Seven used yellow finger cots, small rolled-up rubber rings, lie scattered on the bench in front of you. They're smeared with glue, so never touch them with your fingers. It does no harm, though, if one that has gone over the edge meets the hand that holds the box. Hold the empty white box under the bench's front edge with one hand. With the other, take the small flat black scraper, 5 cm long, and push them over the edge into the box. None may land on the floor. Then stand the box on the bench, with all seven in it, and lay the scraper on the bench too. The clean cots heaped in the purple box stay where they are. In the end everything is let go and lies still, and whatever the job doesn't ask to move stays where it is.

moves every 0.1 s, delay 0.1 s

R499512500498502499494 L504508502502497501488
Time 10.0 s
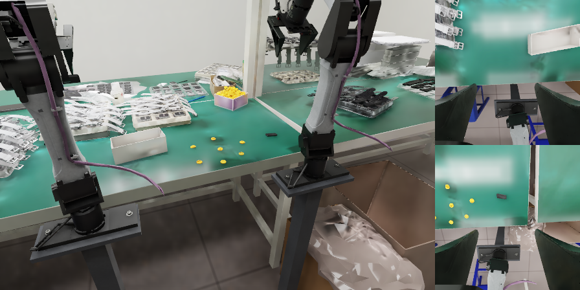C530 R558541481485586548595499532087 L393543423485586548595499531087

R497523500496504499494 L508517503504495502488
R496544501493507498491 L515530505508491503481
R494555502491508497494 L521535505511489504488
R494567501487508496491 L524542505512488505481
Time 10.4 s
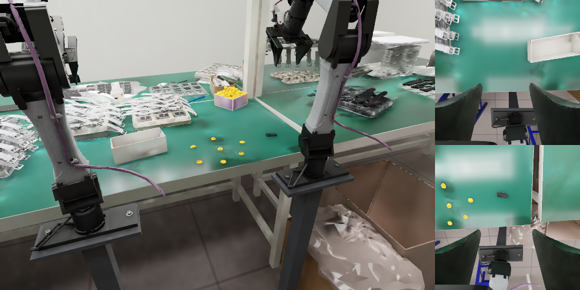C530 R557555482488591541596500528076 L397554427480582554594500535064

R494574503485509496494 L523546506513486505487
R493577504484508496491 L521550507513486505480
R493578502484508496494 L519550507513486505487
R493575500485508496493 L517550506512486505485
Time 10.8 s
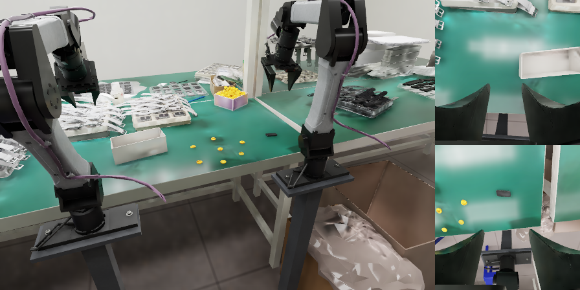C530 R555580484493597525598501521065 L406572432472571565591500541040

R493572500487507496500 L515550506512487505492
R494568499488506496500 L512550504508489504495
R496564498490505496500 L509549501504491504500
R498546500495503498500 L505535501503495502500
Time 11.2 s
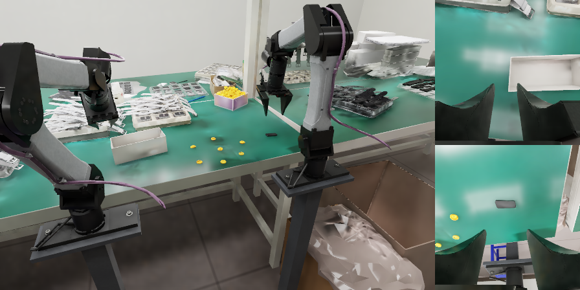C530 R552606485497599512599501515062 L413592435464562569589499546033

R499531502498500499500 L502523501502499501500
R499514502 L500508502
R500508500 L500501502
R500506499
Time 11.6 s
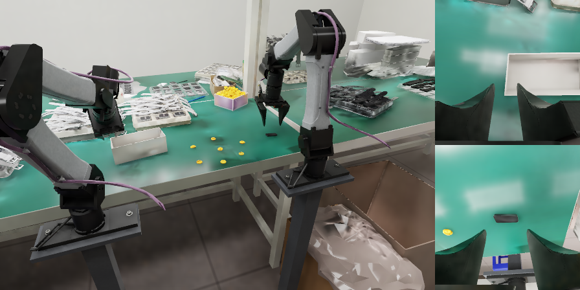C530 R552610485497599511599501514062 L413596435463561570588499547033

R500505499
R500505499
R500505499
R500505499
R500503499
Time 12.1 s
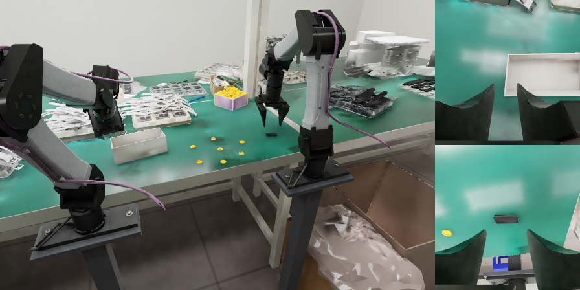C530 R552611485497599511599501514062 L413596436463561570588499547033

hold
hold
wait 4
R499505499500497500500 L499508504499507501500
R497509497500494500500 L499515507498514501500
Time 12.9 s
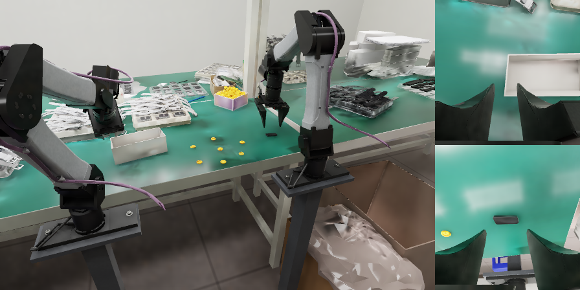C530 R552612485498599511599501516062 L413597437465559572589499545033

R497514496500494500500 L498523508496515501500
R498517496499496500500 L496526509496513500500
R500517496 L496526510497508500500
R500516497 L494526510498504499500
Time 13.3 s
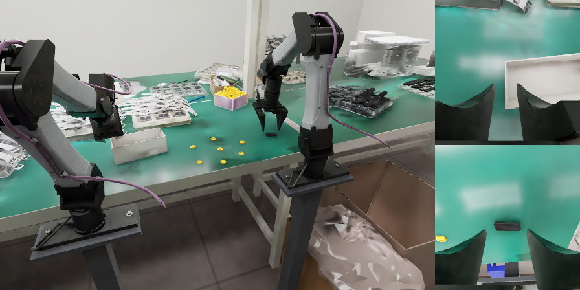C530 R551618484498599511598500520062 L411604441470560574593500537033

R501512498499501500500 L497521508
R502509499500502500500 L499516506499500498500
R501505500 L500509504
R501503500 L500504501
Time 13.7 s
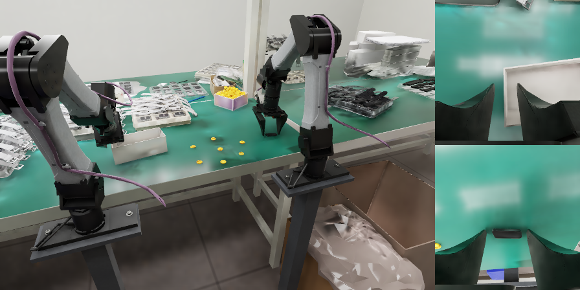C530 R552620484498599511598500520062 L410609443471560574593501537033

R501503500
R501503500
R501503500
R501503500
R501503500
R501503500
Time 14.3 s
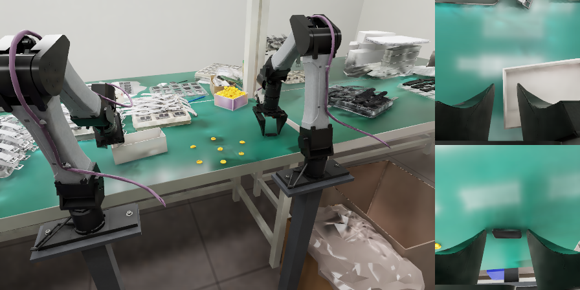C530 R552620484498599511598500520062 L410609443471561574593500536033

R501503500
R501503500
R501503500
R501503500
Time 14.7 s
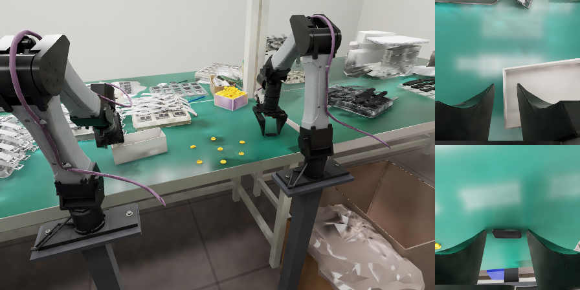C530 R552620484498599511598500520062 L410609443472561574593499536033

R501503500500502501460 L500500500500499500467
R501503500500502500460 L500500500500499500467
R502503498499502500460 L500500500500499500485
R502503497498502500460
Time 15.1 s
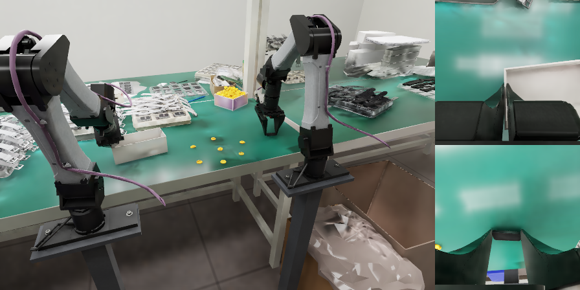C530 R551620485498599512598500520043 L410609443471561574593499537002

R502503497498502500460
R502503497499502500460
R500487503501502501490 L503479503503499500499
R499470508504502502490 L505458506506498500499
R495457507505502502490 L514461493505497500499
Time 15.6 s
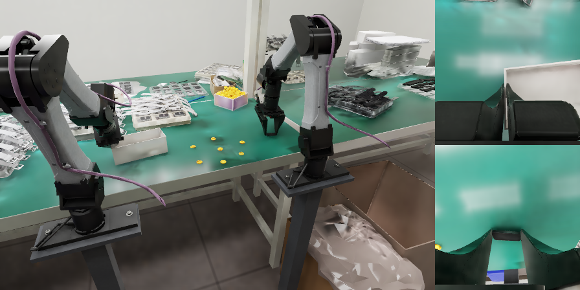C530 R552618482499600508598500520043 L412607439471564571592500538002

R490446512508503503490 L524467486507497501499
R483453504510503503490 L535477475508496500499
R479468492509503501490 L541485467508494500499
R469482483510502502490 L547484464510493498499
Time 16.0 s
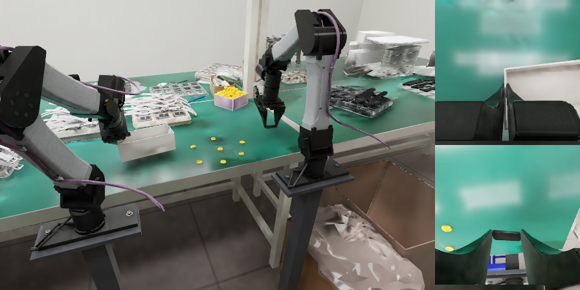C530 R546608481497599515598499522043 L427602429473562574594500534002

R462491479511503503490 L549477469513492495499
R456494478512503504490 L552478470514491493499
R454494477512503505490 L555481470514491491499
R454494475512503505490 L562479473515492487499
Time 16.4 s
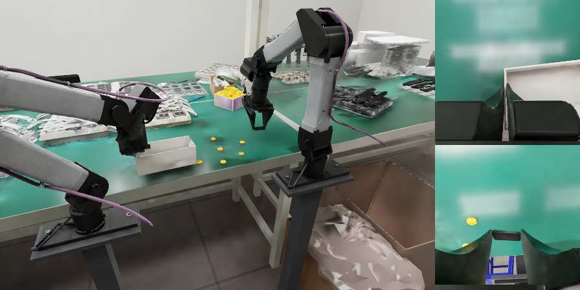C530 R533608474494597524596499527043 L443603415475563574596504529002

R454494476512503506490 L569478474515492482499
R455498475511503504490 L567483474512494483499
R456501475510504503490 L565488473509495484499
R451496479512504505490 L546509480507498489499
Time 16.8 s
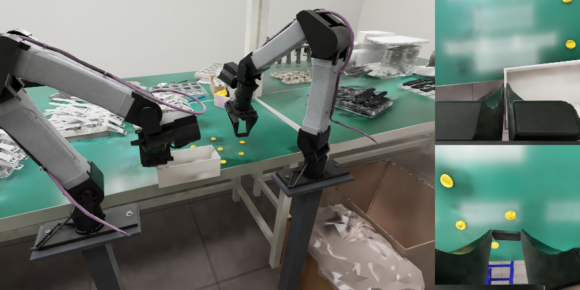C530 R514609462488593535594499534043 L463603401479561577597501526002

R445491483513504507490 L531529487505500493499
R447492484512503507490 L514548495504500497499
R447491485512503507490 L500561498503501503499
R446489488511503508490 L494564500502501505499
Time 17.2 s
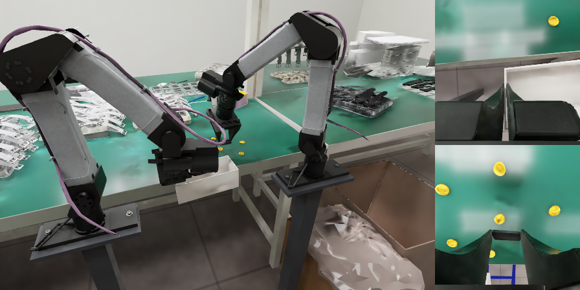C530 R498611452483589543592498539043 L470620398482560578596495526002

R445490490509503507490 L494561501502502505499
R449490494507503505490 L489549510502503507499
R454491497504503504490 L482539518501504511499
R467495500502503502490 L480521524500503510499
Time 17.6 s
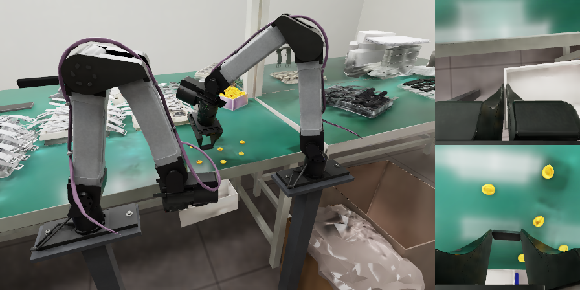C530 R485611448481586547591498542043 L469637400484561578596492526002

R477500501499502501490 L480509525499502509499
R486498502 L486501517499502508499
R489495502500502502490 L491500507499503507499
R490491502500502504490 L496500502499504505499
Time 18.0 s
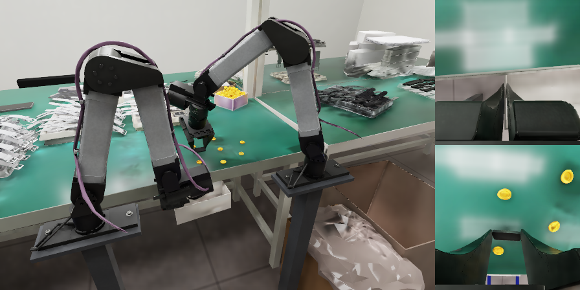C530 R481614447483587546591496542043 L465640406480561577596497527002

R490490502500502504490 L497499502500503503499
R491490502500502504490 L498499502500502503499
R491491502500502504490 L498498502
R492492502500502503490 L499498502
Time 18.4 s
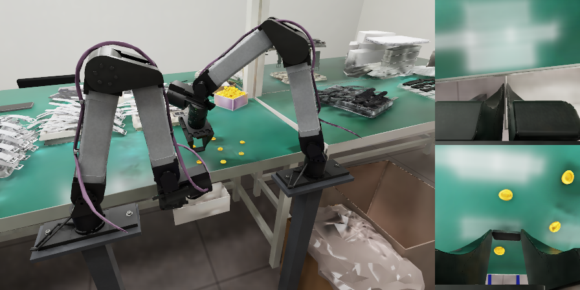C530 R480613448481587547591498541043 L464640406481561577597500525002

R495495501 L500498502
R498497501 L500498502
L501498501
L501498501
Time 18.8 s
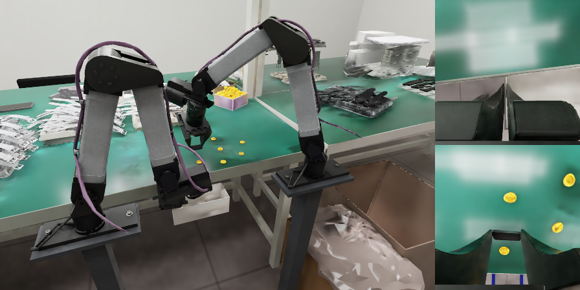C530 R479611448480586547592499540043 L464640406480561577597501524002

L501498501
L501498501
L501498501
L501498501
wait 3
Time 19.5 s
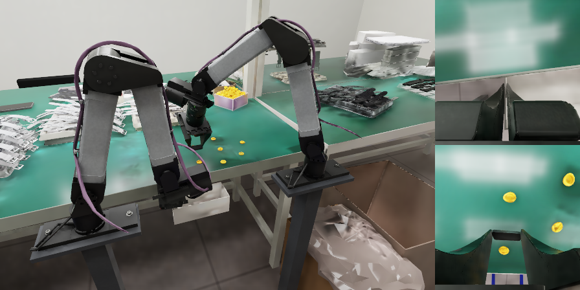C530 R479611448481586547592499540043 L464639406480560577597500524002

hold
R503500485500499502490
R507499470501498503490
R510515478499496499490
R510526497498495496490
R507527502499498497490
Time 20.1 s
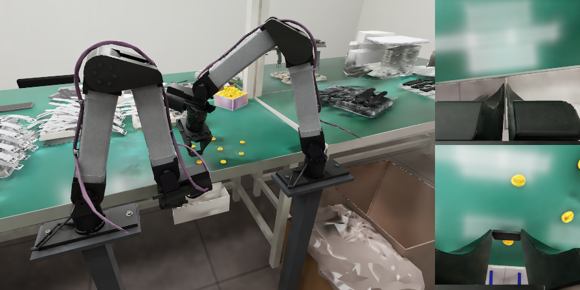C530 R478614442477586545590501544043 L464639406480560577597500524002

R511531495498500496490
R514519486500501498490
R512505484502502502490
R518503475501502501490
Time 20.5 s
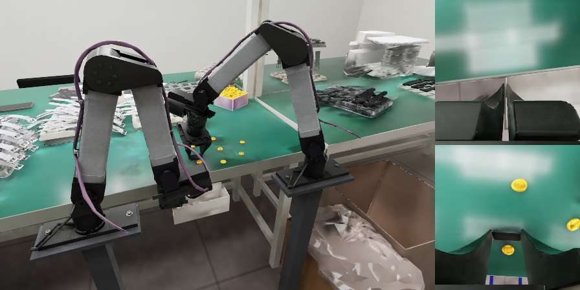C530 R479617441477585547591501543043 L464639406480560577597500524002

R523505466499502499490
R523505465
R523505466
R522505469
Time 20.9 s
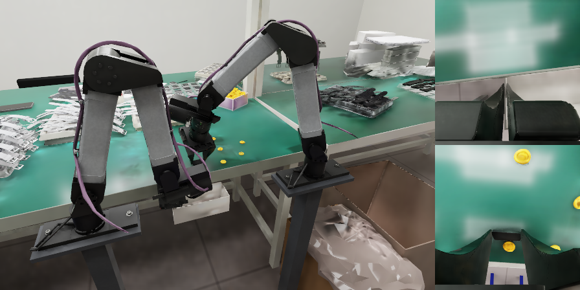C530 R482617432477585547590501543043 L464639406480560577597500524002

R521505471
R520505474
R520505476
R511493482499500500490
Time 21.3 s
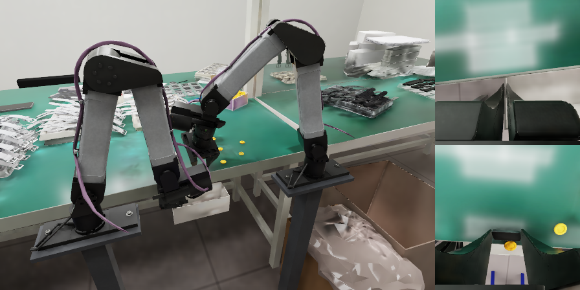C530 R486617423478585548591500542043 L464639406480560577597500524002

R503481488498499501490
R497474503498497501490
R489468515498496503490
R482480541499493501490
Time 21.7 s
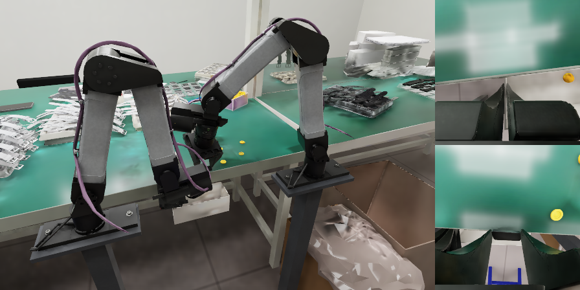C530 R485612424479587545590500543043 L464639406480560577597500524002

R480496566500492498490
R478503579500492498490
R480508579500492496490
R482508575499492495490
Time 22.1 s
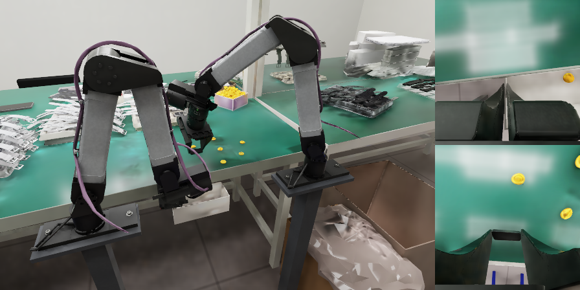C530 R478611447478587545591501542043 L464639406480560577597500525002

R480505575499492496490
R483510555500494498490
R488517536501497500490
R498526506499498499490
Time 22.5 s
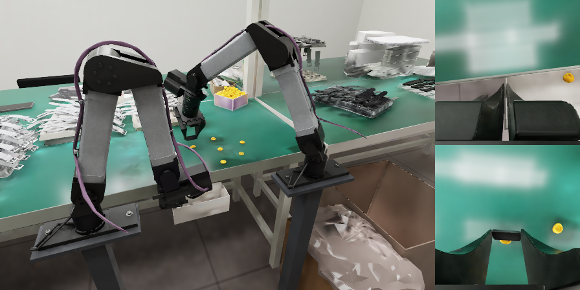C530 R472614469479586545591500542043 L464639406480560577597500525002

R503531487497499498490
R508516481500500500490
R511504477502501501490
R516500468
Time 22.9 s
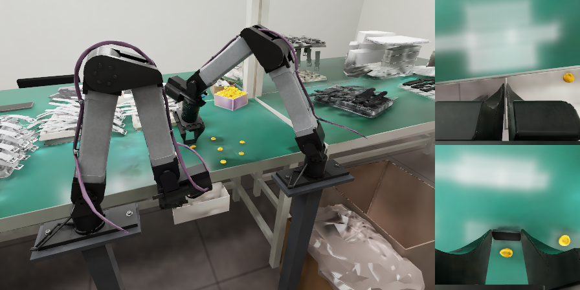C530 R471617468477585547590501543043 L464639406480560577597500525002

R519501457499502500490
R520501454
R521502454
R525502454
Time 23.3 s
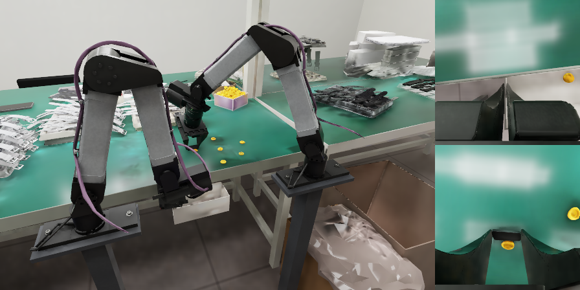C530 R476618452477585546590501543043 L464639406480560577597500525002

R527503454500503499490
R527503456500503498490
R526504457500503499490
R525503458500504500490
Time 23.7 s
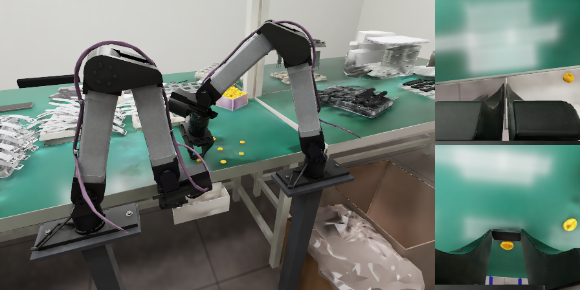C530 R481618439478586546590500543043 L464639406480560577597500525002

R525503458500504500490
R522503465500503500490
R520503472
R519504477
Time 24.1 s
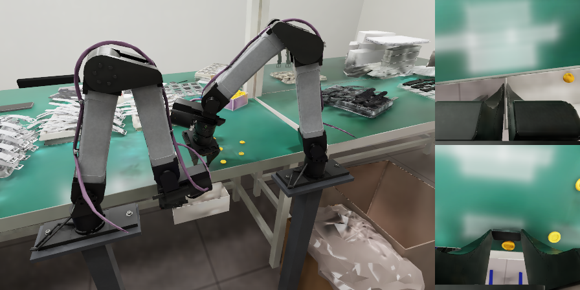C530 R486618426478586546590501543043 L464639406480560577597500525002

R519504479
R511492485500501501490
R503480491500500502490
R498473506500498502490
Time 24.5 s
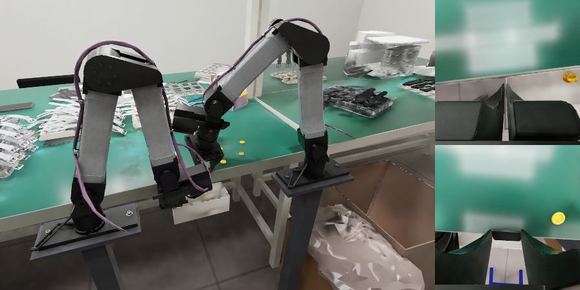C530 R489616422480587546591498542043 L464639406480560577597500525002

R490468517499496503490
R510480539499493501490
R534493559500491497490
R541501559502495497490
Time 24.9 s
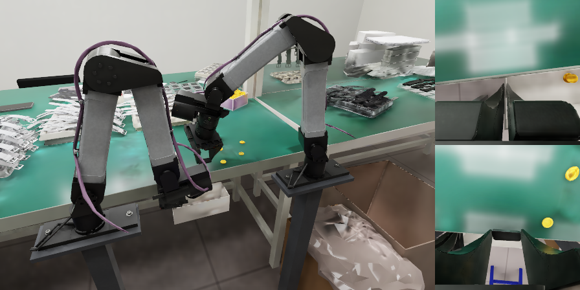C530 R491610436477586545591502542043 L464639406480560577597500525002

R537505549502499496490
R521504526501498497490
R513503509500497498490
R508501500500496499490
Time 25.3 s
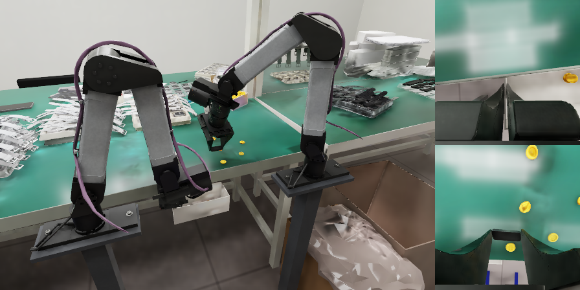C530 R497611445480586546591499542043 L464639406480560577597500525002

R507501499
R507501499
R507501499
R505501500
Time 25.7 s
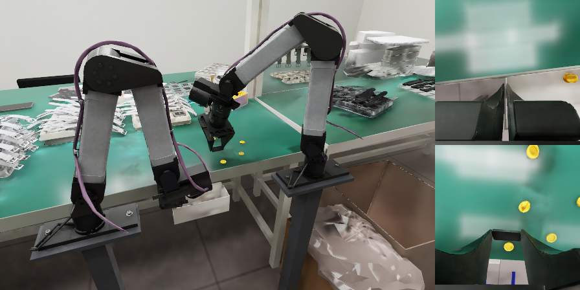C530 R498611445479586546590499543043 L464639406480560577597500525002

R503500501
R502501500
hold
hold
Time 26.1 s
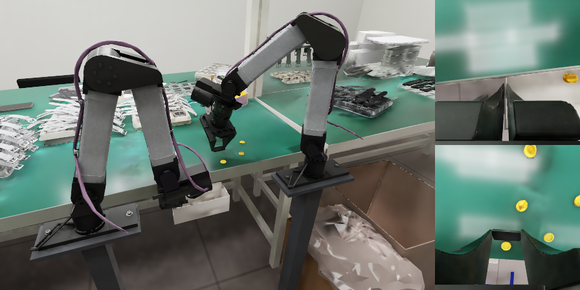C530 R498611445479586546590499544043 L464639406480560577597500525002

hold
hold
R501513495501501499490 L514501505
R503527491501501498490 L527502509
R506530491500502497490 L544503515
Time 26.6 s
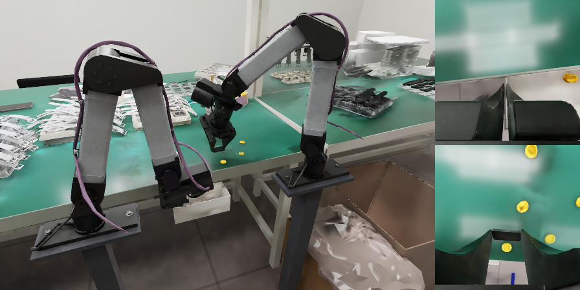C530 R498613445477585546590501544043 L469638408481560578597499525002

R508530490500502495490 L548506517
R509517487501503497490 L541507514
R509507482502504499490 L533507511500500503499
R512506475500503499490 L515508505499500503499
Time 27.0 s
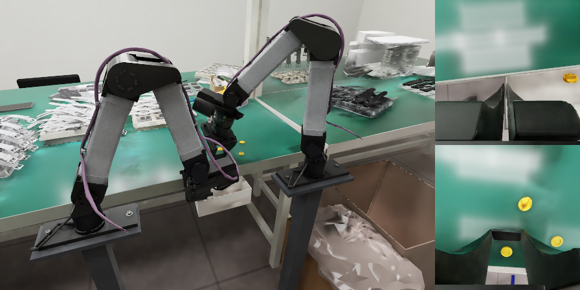C530 R499618442478585548591499543043 L485638414481560578597498525002

R514506470 L504508502
R514506471499503498490 L497508499
R514506472499503498490 L496508499499500503499
R513506475500503499490 L496508499499500503499
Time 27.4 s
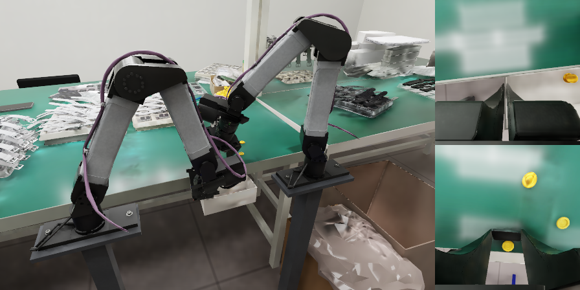C530 R502618432477585548590500543043 L487639414481560578597498525002

R514506477500503499490 L496508499499500503499
R506494483500502500490 L497506499
R498482489499501501490 L499503500
R491475504499499501490
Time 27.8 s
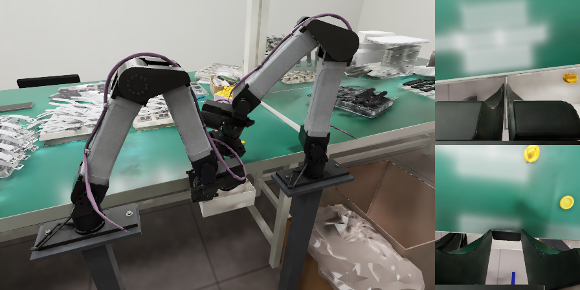C530 R506617428480586548590497543043 L486640414480560577597501525002

R483470514498497502490
R480481533498495500490
R482495549499493497490
R482502557500493497490
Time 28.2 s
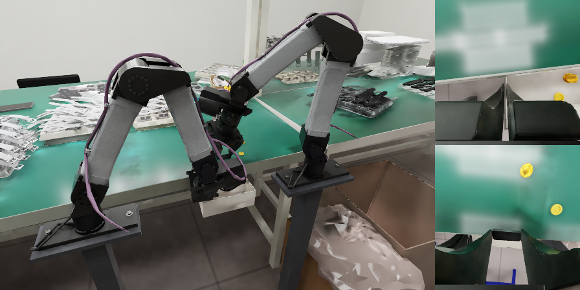C530 R501611437477586546591501542043 L486640414480560577597501525002

R484505558500492496490
R485503558499493497490
R483501559499494498490
R484509545499496499490
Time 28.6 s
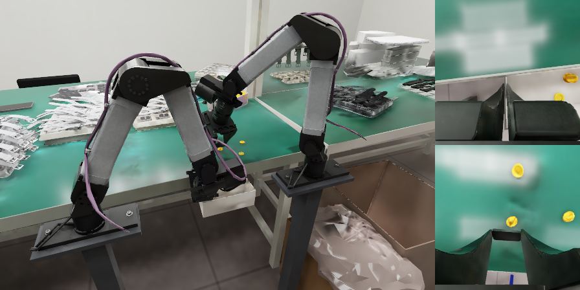C530 R498612458478586546590500543043 L486640414480560577597501525002

R485517530500498499490
R494526504498499498490
R500530489496500497490
R505517484499502499490
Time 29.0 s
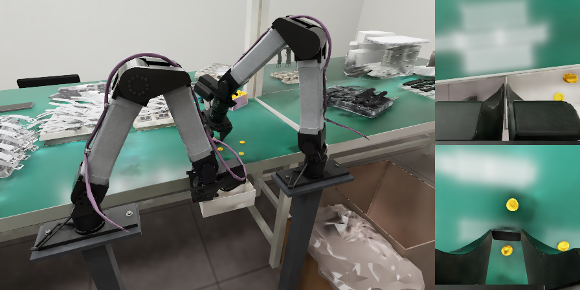C530 R496617465477585547590500544043 L486640414480560577597501525002

R509509481500503499490
R514505468500504499490
R520507456499504498490
R522507451499505498490
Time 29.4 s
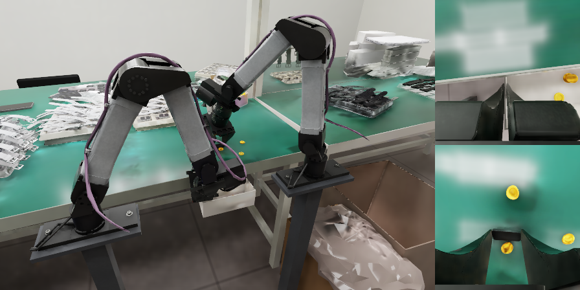C530 R499618456477585548590500544043 L486640414480560577597501525002

R522506452499505498490
R521506453499506499490
R521506454500506499490
R519506461500505499490
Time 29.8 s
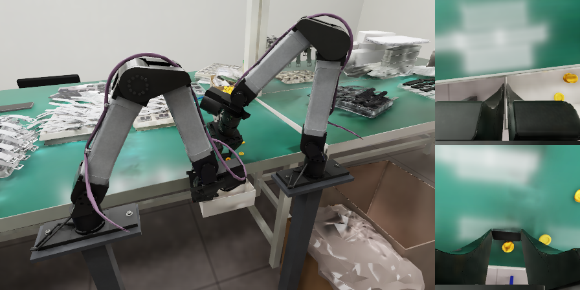C530 R505618439477585547590500543043 L486640414480560577597501525002

R516506469500504499490
R514506475500503499490
R514506477500503498490
R506494483499502499490
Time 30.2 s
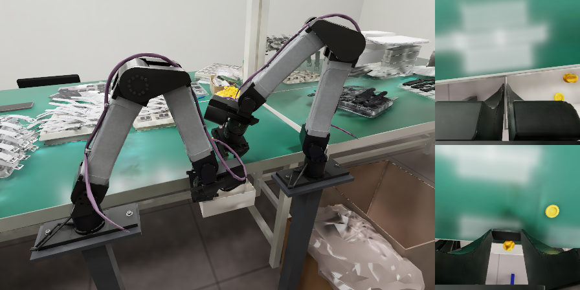C530 R508618431477585548590500543043 L486640414480560577597501525002

R497482490499501501490
R490475504499499501490
R482470514499496502490
R498483534499506501490 L501500500
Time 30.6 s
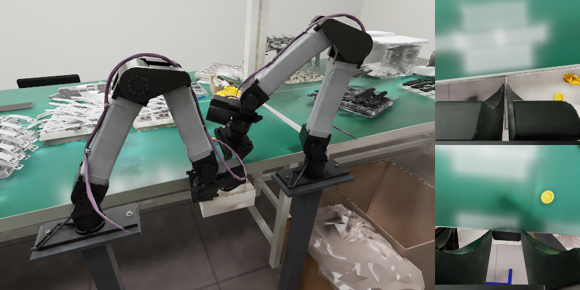C530 R509613431478586546590499544043 L486640414480560577597501525002

R520497550499516499490 L503500500
R525501561500522499490 L506500502
R523500564500523499490 L509500503
R519513543499514497490 L511500504
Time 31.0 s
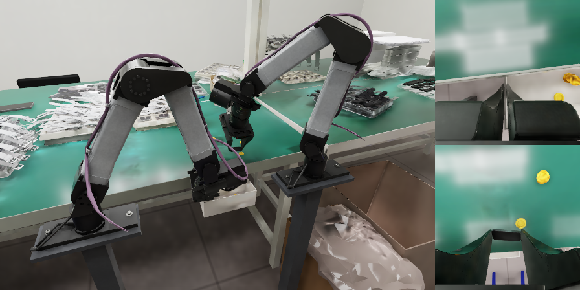C530 R517612451490586550598500520043 L487640415480560577597501525002

R512525525497505495490 L512500504
R504526506498501496490 L511501504
R506526495499502496490 L511501504
R505516485500503497490 L508501503
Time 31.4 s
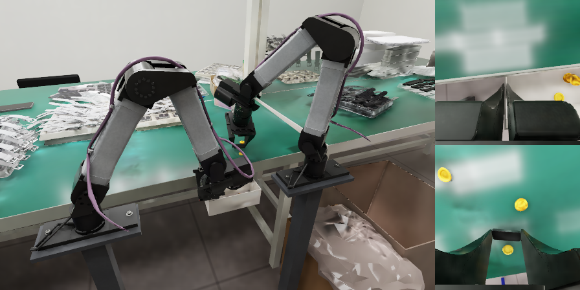C530 R519618457493586551599500514043 L491641416480560577597501525002

R505507481501504499490 L506500502
R505506471500504499490 L503500501
R507506465499504499490
R506506463499505499490
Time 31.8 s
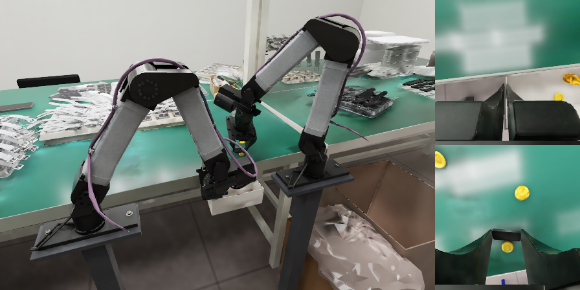C530 R518618450493585553599500513043 L493641417480560577597501525002

R506506464500505500490
R505506467500504500490
R506506470500504499490
R506506472499504499490
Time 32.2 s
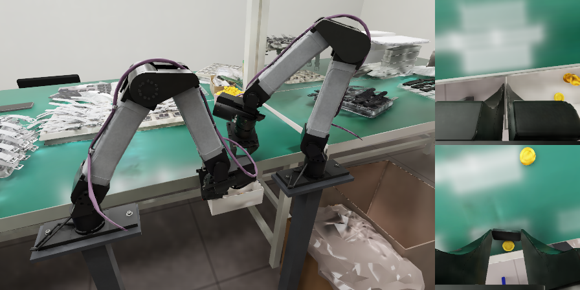C530 R519618439493584553599500514043 L493641417480560577597501525002

R506506474499504499490
R500494482499502500490
R493482489499501502490
R491475503498499501490
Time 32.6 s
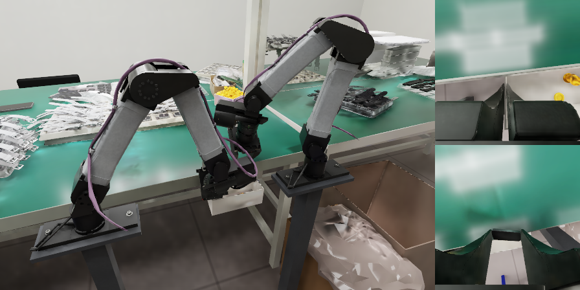C530 R522617434496585553599496513043 L493641417480560577597501525002

R487471515497496502490
R491481534498497500490
R497492548498499497490
R498496555499501497490
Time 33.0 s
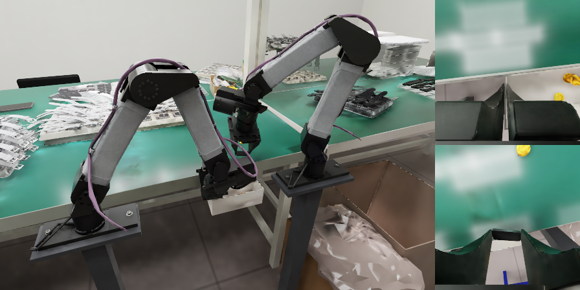C530 R520611446495586551600501509043 L493641417480560577597501525002

R499498556499501496490
R503499546499503497490 L497498499
R506500537500504499490 L495497499501500499499
R502500522 L495497499
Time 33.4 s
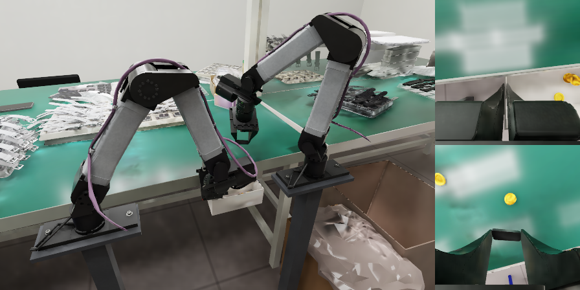C530 R523611460499586551600500502043 L493641417480560577597501525002

R498499511 L494497498
R495500505 L494497498
R494499505 L494497498
R494499505 L493497499
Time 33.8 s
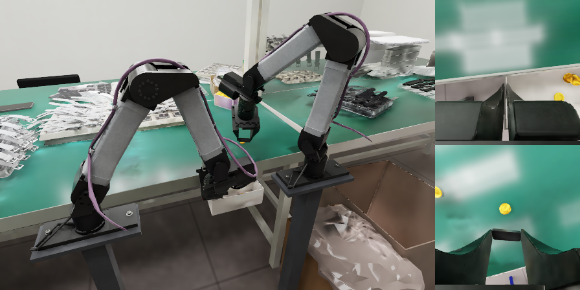C530 R523612461499586551600500502043 L493641417480560577597501525002

R494499505 L493497499
R495499504 L496496499
R497498503 L501494500
R498499502 L502494501
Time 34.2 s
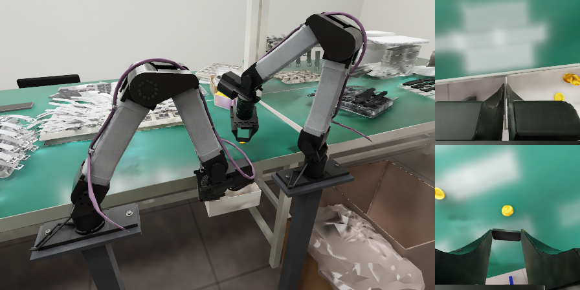C530 R522611462499586551600500502043 L491641416479560577597502525002

L502496501
hold
hold
hold
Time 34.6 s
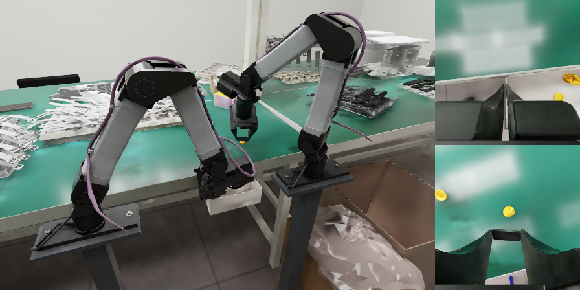C530 R521611462499586551600500502043 L491640416480560577597501525002

R501501510
R502503520499500499490
R503503532499501499490
R503503538499501499490
R507514527498500498490
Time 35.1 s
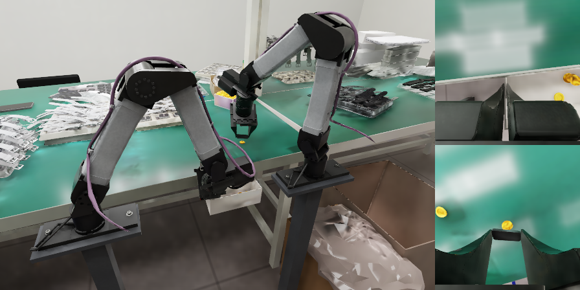C530 R522612472502586551600499498043 L491640416480560577597501525002

R511526514497499497490
R509528498497500497490
R507526488498501497490
R505516479499502498490
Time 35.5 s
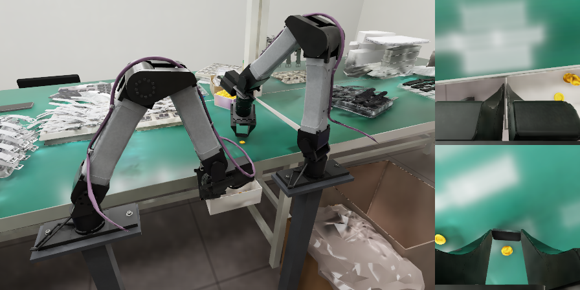C530 R523618478502586551600499497043 L491640416480560577597501525002

R503507476501503500490
R503506460501504500490
R504507446499504499490
R505507442499505499490
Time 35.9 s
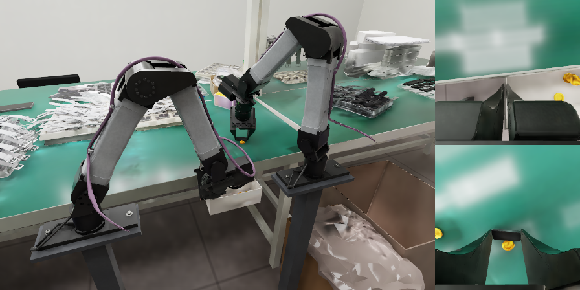C530 R521618468502585553600499497043 L491640416480560577597501525002

R505507444500506500490
R504507445500506500490
R504507446500506501490
R504507447501506501490
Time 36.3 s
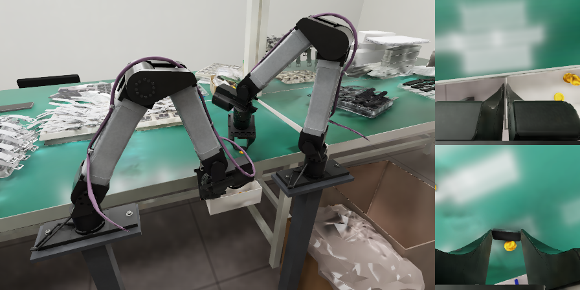C530 R519618453502585553600499497043 L491640416480560577597501525002

R505507448501506502490
R502505457500505501490
R498504466500504501490
R498504472500504501490
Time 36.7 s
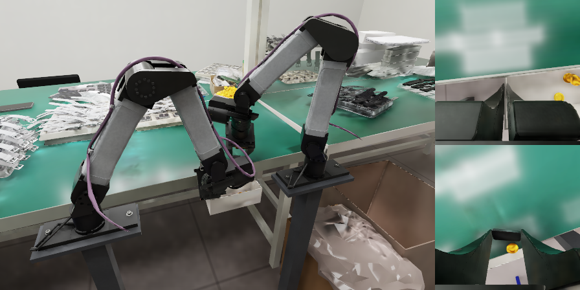C530 R517618438502584553600500497043 L491640416480560577597501525002

R498504474500503501490
R500494482499502501490
R501484489499501502490
R502478502498499501490
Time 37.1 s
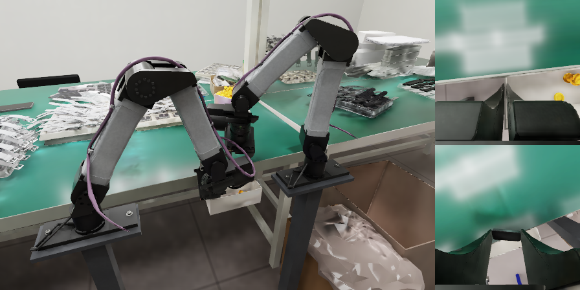C530 R517616433504585552600498496043 L491640416480560577597501525002

R502474512498496501490
R490485533498484498490
R478496550498473494490
R470501559498468492490
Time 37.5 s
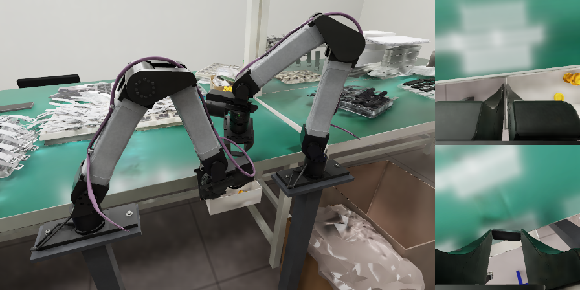C530 R512611444496585552600503502043 L491640416480560577597501525002

R471505558498467491490
R470505557498468493490
R467503556498469495490
R464503557498469496490
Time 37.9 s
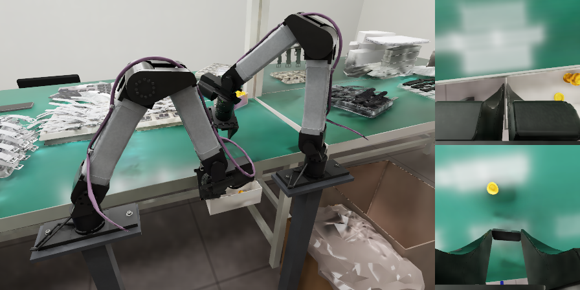C530 R500612466486586549596500527043 L491640416480560577597501525002

R462503557498470497490
R474511542498481499490
R485518526499492500490
R498526499497498499490
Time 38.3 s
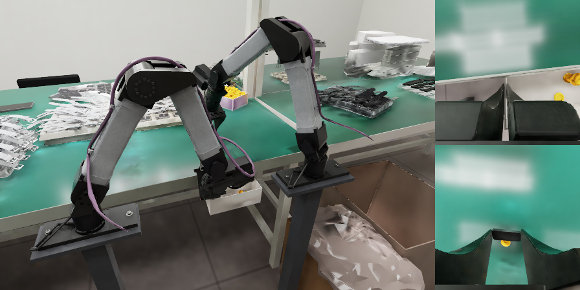C530 R490615484478586546590499544043 L491640416480560577597501525002

R502530482495500498490
R507516476498501500490
R512506474500503500490
R516503462
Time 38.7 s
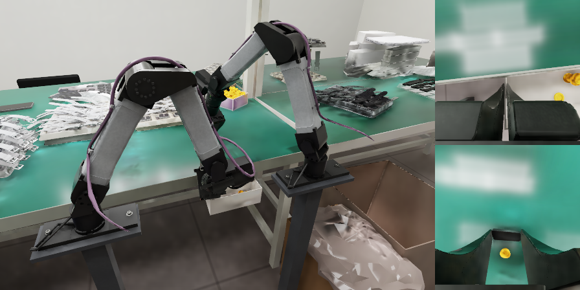C530 R490618483477585547590500543043 L491640416480560577597501525002

R520504452
R522505449
R522505450499503499490
R523505451500503500490
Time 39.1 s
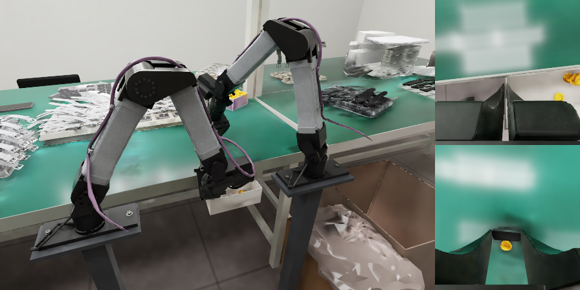C530 R495618469478585547590500544043 L491640416480560577597501525002

R523505451500503500490
R526506451499504498490
R528508450499504497490
R529508451499504498490
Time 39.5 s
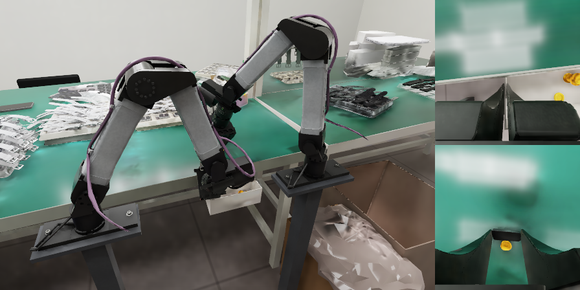C530 R500618455477585547590500544043 L491640416480560577597501525002

R529508452499504498490
R529508454499505498490
R529508455499505499490
R527508462500504499490
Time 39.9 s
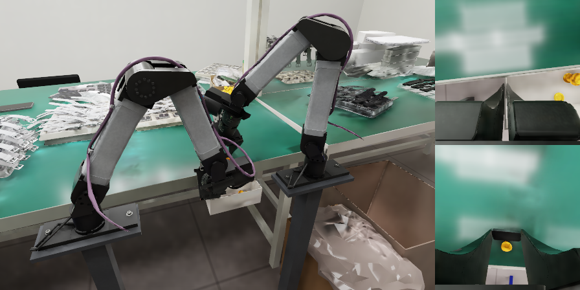C530 R505618441477585547590500543043 L491640416480560577597501525002

R525508468500503498490
R523508473500503498490
R522508475499503498490
R514496482500502499490
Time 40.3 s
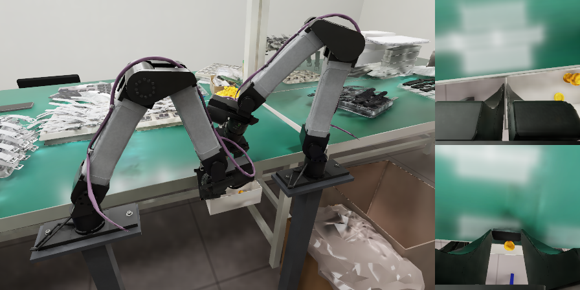C530 R509618431478585547590499543043 L491640416480560577597501525002

R506484489500500501490
R499478503499498501490
R491472514499496502490
R502470524499495501490
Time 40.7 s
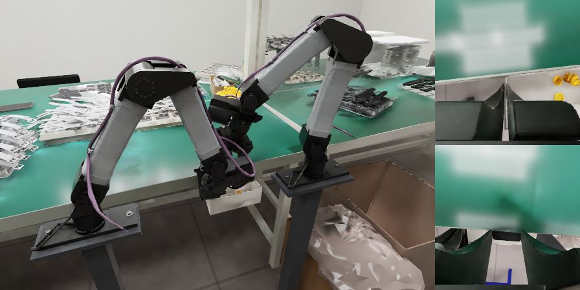C530 R509612433479586546590499544043 L491640416480560577597501525002

R518470529499493499490
R530464537500491499490
R533458542500489500490
R529462541500494501490
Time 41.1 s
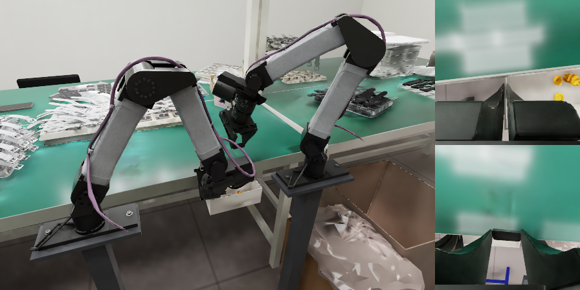C530 R518602445479587546590499543043 L491640416480560577597501525002

R522470536501498501490
R512485518
R505493505499496500490
R501497497499496500490
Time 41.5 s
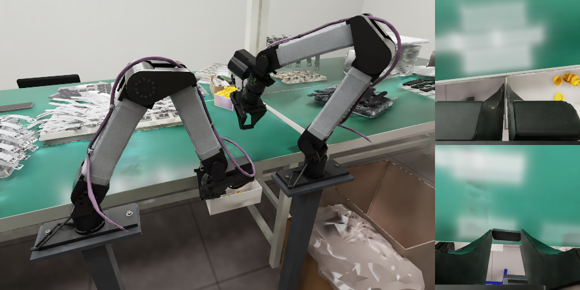C530 R523596455479586546590499543043 L491640416480560577597501525002

R500497497499497501490
R500497497
R500497497
R500497498
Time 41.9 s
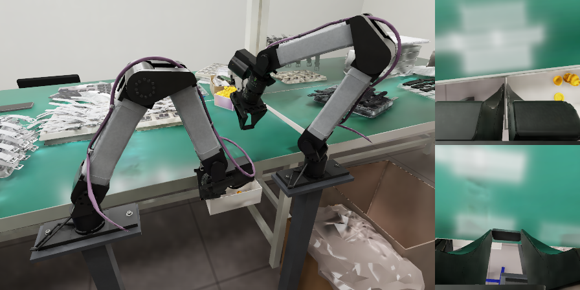C530 R523596455478587545590499545043 L491640416480560577597501525002

R500497499
R500498500
hold
hold
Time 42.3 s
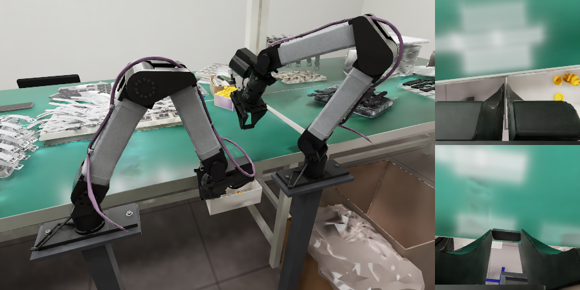C530 R523595454477586545589500545043 L491640416480560577597501525002

hold
R500504502499499499490 L497498488502499498499
R500509505497499498490 L494496476503498496499
R503513508495498497490 L491487469503498496499
R505517509493497496490 L491477470504497495499
R508519511492496496490 L503455485504498493499
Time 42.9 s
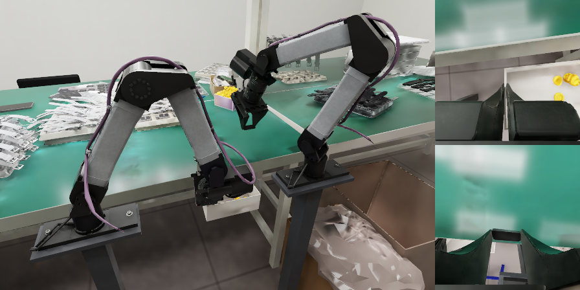C530 R525598457480589541590499544043 L488637407479560577597503524002

R508520513491496497490 L513439496504499492499
R509522514491496497490 L514426503504500493499
R509523514491496496490 L516420504504500492499
R512530507490497495490 L509426509503501495499
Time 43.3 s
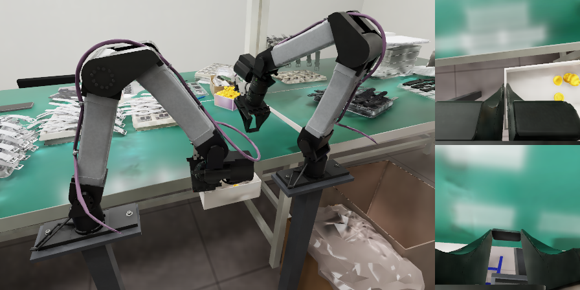C530 R530604462484593533590500545043 L488616405479559578597502525002

R515536501489497495490 L504434515502501498499
R513536498491498496490 L492462528499504503499
R512536495492498496490 L482486541497506507499
R511534491492499496490 L474500553496507510499
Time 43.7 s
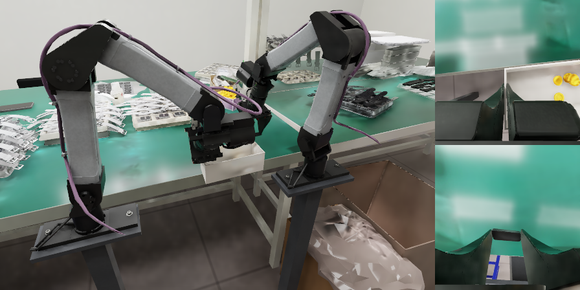C530 R533612466487595527589500545043 L488599416483559579596494526002

R510532489493499496490 L466508555494508514499
R508529488494500497490 L469520549493507513499
R507527487495500497490 L474530540492506511499
R504517492497500499490 L483531522494504507499
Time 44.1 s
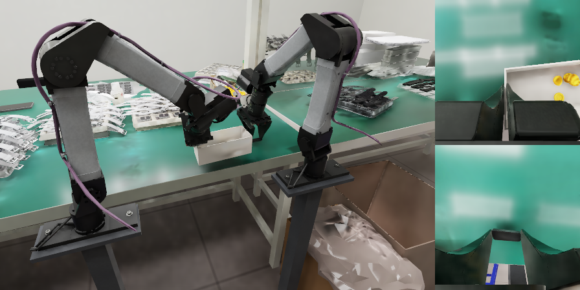C530 R533617466487596526589500545043 L480602435481558579596497526002

R501508497499500500490 L490531508496502504499
R501506497 L494523498497502503499
R502507496 L496516498497501502499
R502507496 L496513498497501503499
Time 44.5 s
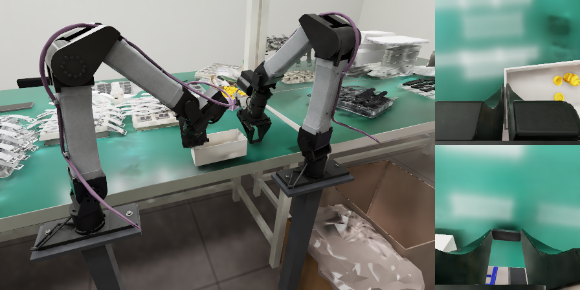C530 R533617466487596526589500545043 L479606436481559579597497525002

R502507496 L496512498497501503499
R502507496 L496512498497501503499
R502507496 L497512498497501503499
R503507494 L497510498497501502499
R503507494 L498506499
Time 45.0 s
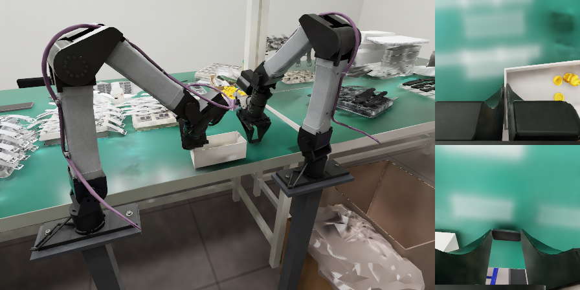C530 R533617467486595527589500545043 L479608435480560578597500525002

R503506494 L499503500
R502504496
R501503497
R501502499
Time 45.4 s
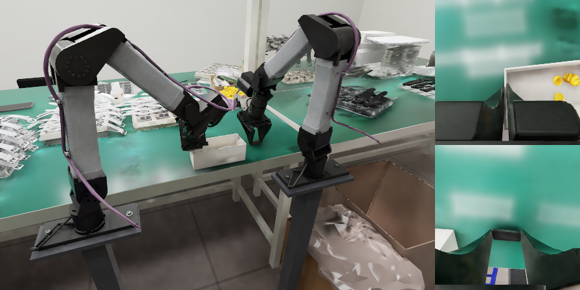C530 R533618465487596526589500545043 L478609435481560577597500524002

hold
hold
hold
hold
R500500500500500500517 L499500500500500500525
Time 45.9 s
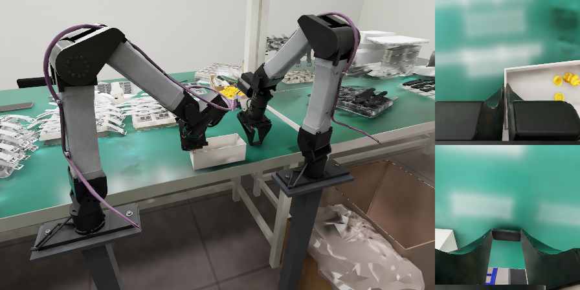C530 R533619465487596525589500545043 L478609435481560577597500524002

R500500500500500500517 L499500500500500500525
R500500500500500500516 L499500500500500501518
hold
hold
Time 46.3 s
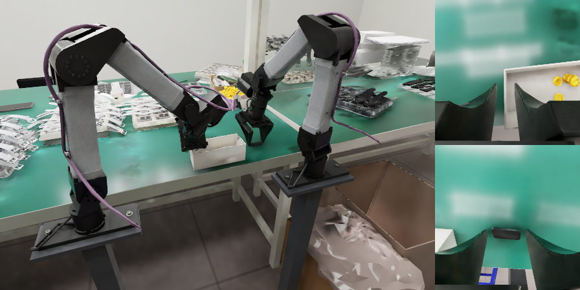C530 R533619465487596525589500545059 L478609435481560577597500525026

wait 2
R497480504502500501500 L503477502502500498500
R494461508504500503500 L506454504503500496500
R493444510506500504500 L512434504506499493500
R488432516509500506500 L520418505511498488500
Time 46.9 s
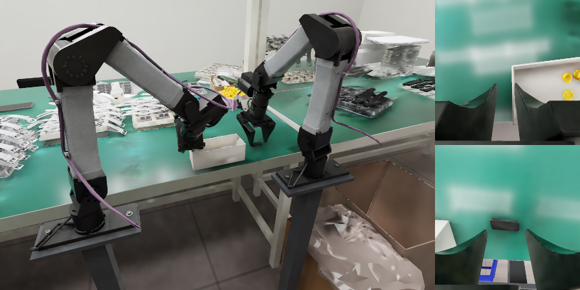C530 R535613463489597522589499545059 L476604434478562575597506524026

R489433508508501506500 L520422494511497488500
R490438501506501505500 L519430484509497488500
R496454498503501503500 L516452482505498492500
R500467499502500501500 L512469485502500496500
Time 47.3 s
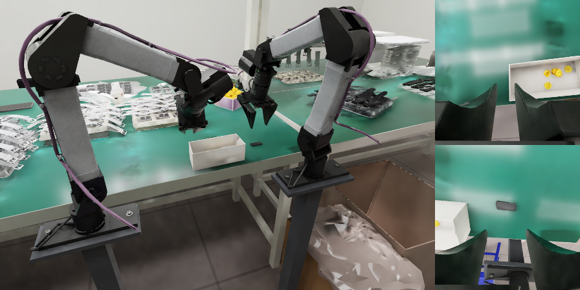C530 R535596463488596524589500545059 L479586429478561576597504525026

R499479501 L509481492502500496500
R497484503503500502500 L510484498503499495500
R495485505504500502500 L510484501503499494500
R495485505504500502500 L510485502504499494500
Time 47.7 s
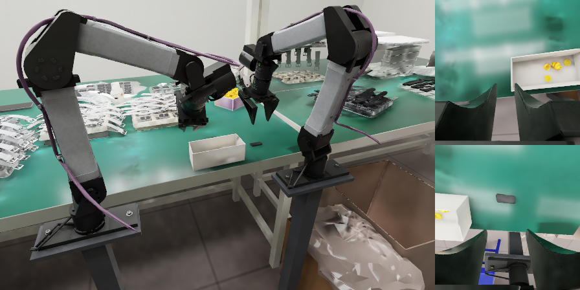C530 R535595462489597522589500545059 L479585427477562575597506525026

R496485505504500502500 L510487502503500495500
R496486505504500502500 L509487501503500495500
R496489504503500502500 L507489501503500496500
R498492502 L504493500502499497500
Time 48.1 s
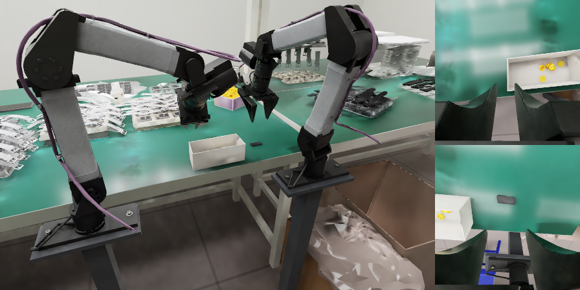C530 R535592463488596524589500545059 L481583427479561576597502525026

R498495500 L501495501
R499498499 L500496501
L500497500
L500498500
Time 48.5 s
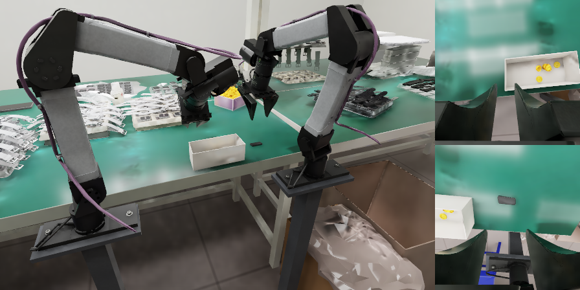C530 R534591463487596525589500545059 L481582427479561577597501525026

L500498500
hold
hold
hold
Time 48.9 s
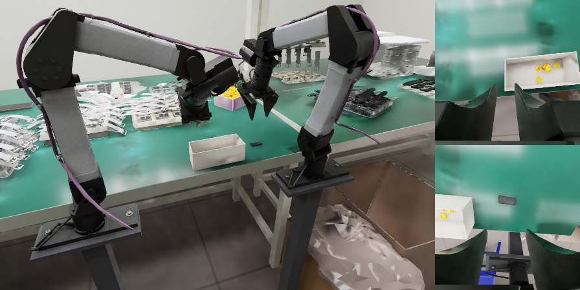C530 R534591463487596525589500545059 L481582427479560577597500526026

hold
hold
hold
hold
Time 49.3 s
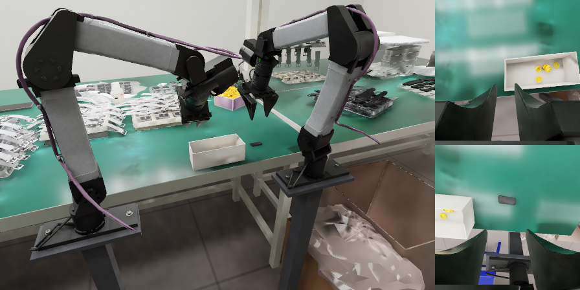C530 R534591463487596525589500545059 L481582427480560577597500526026

hold
hold
hold
hold
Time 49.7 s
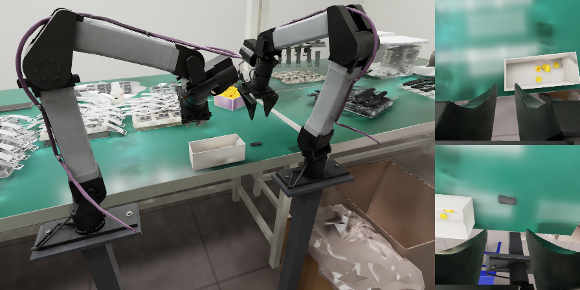C530 R534591463487596525589500545059 L481582427480560577597500526026

done
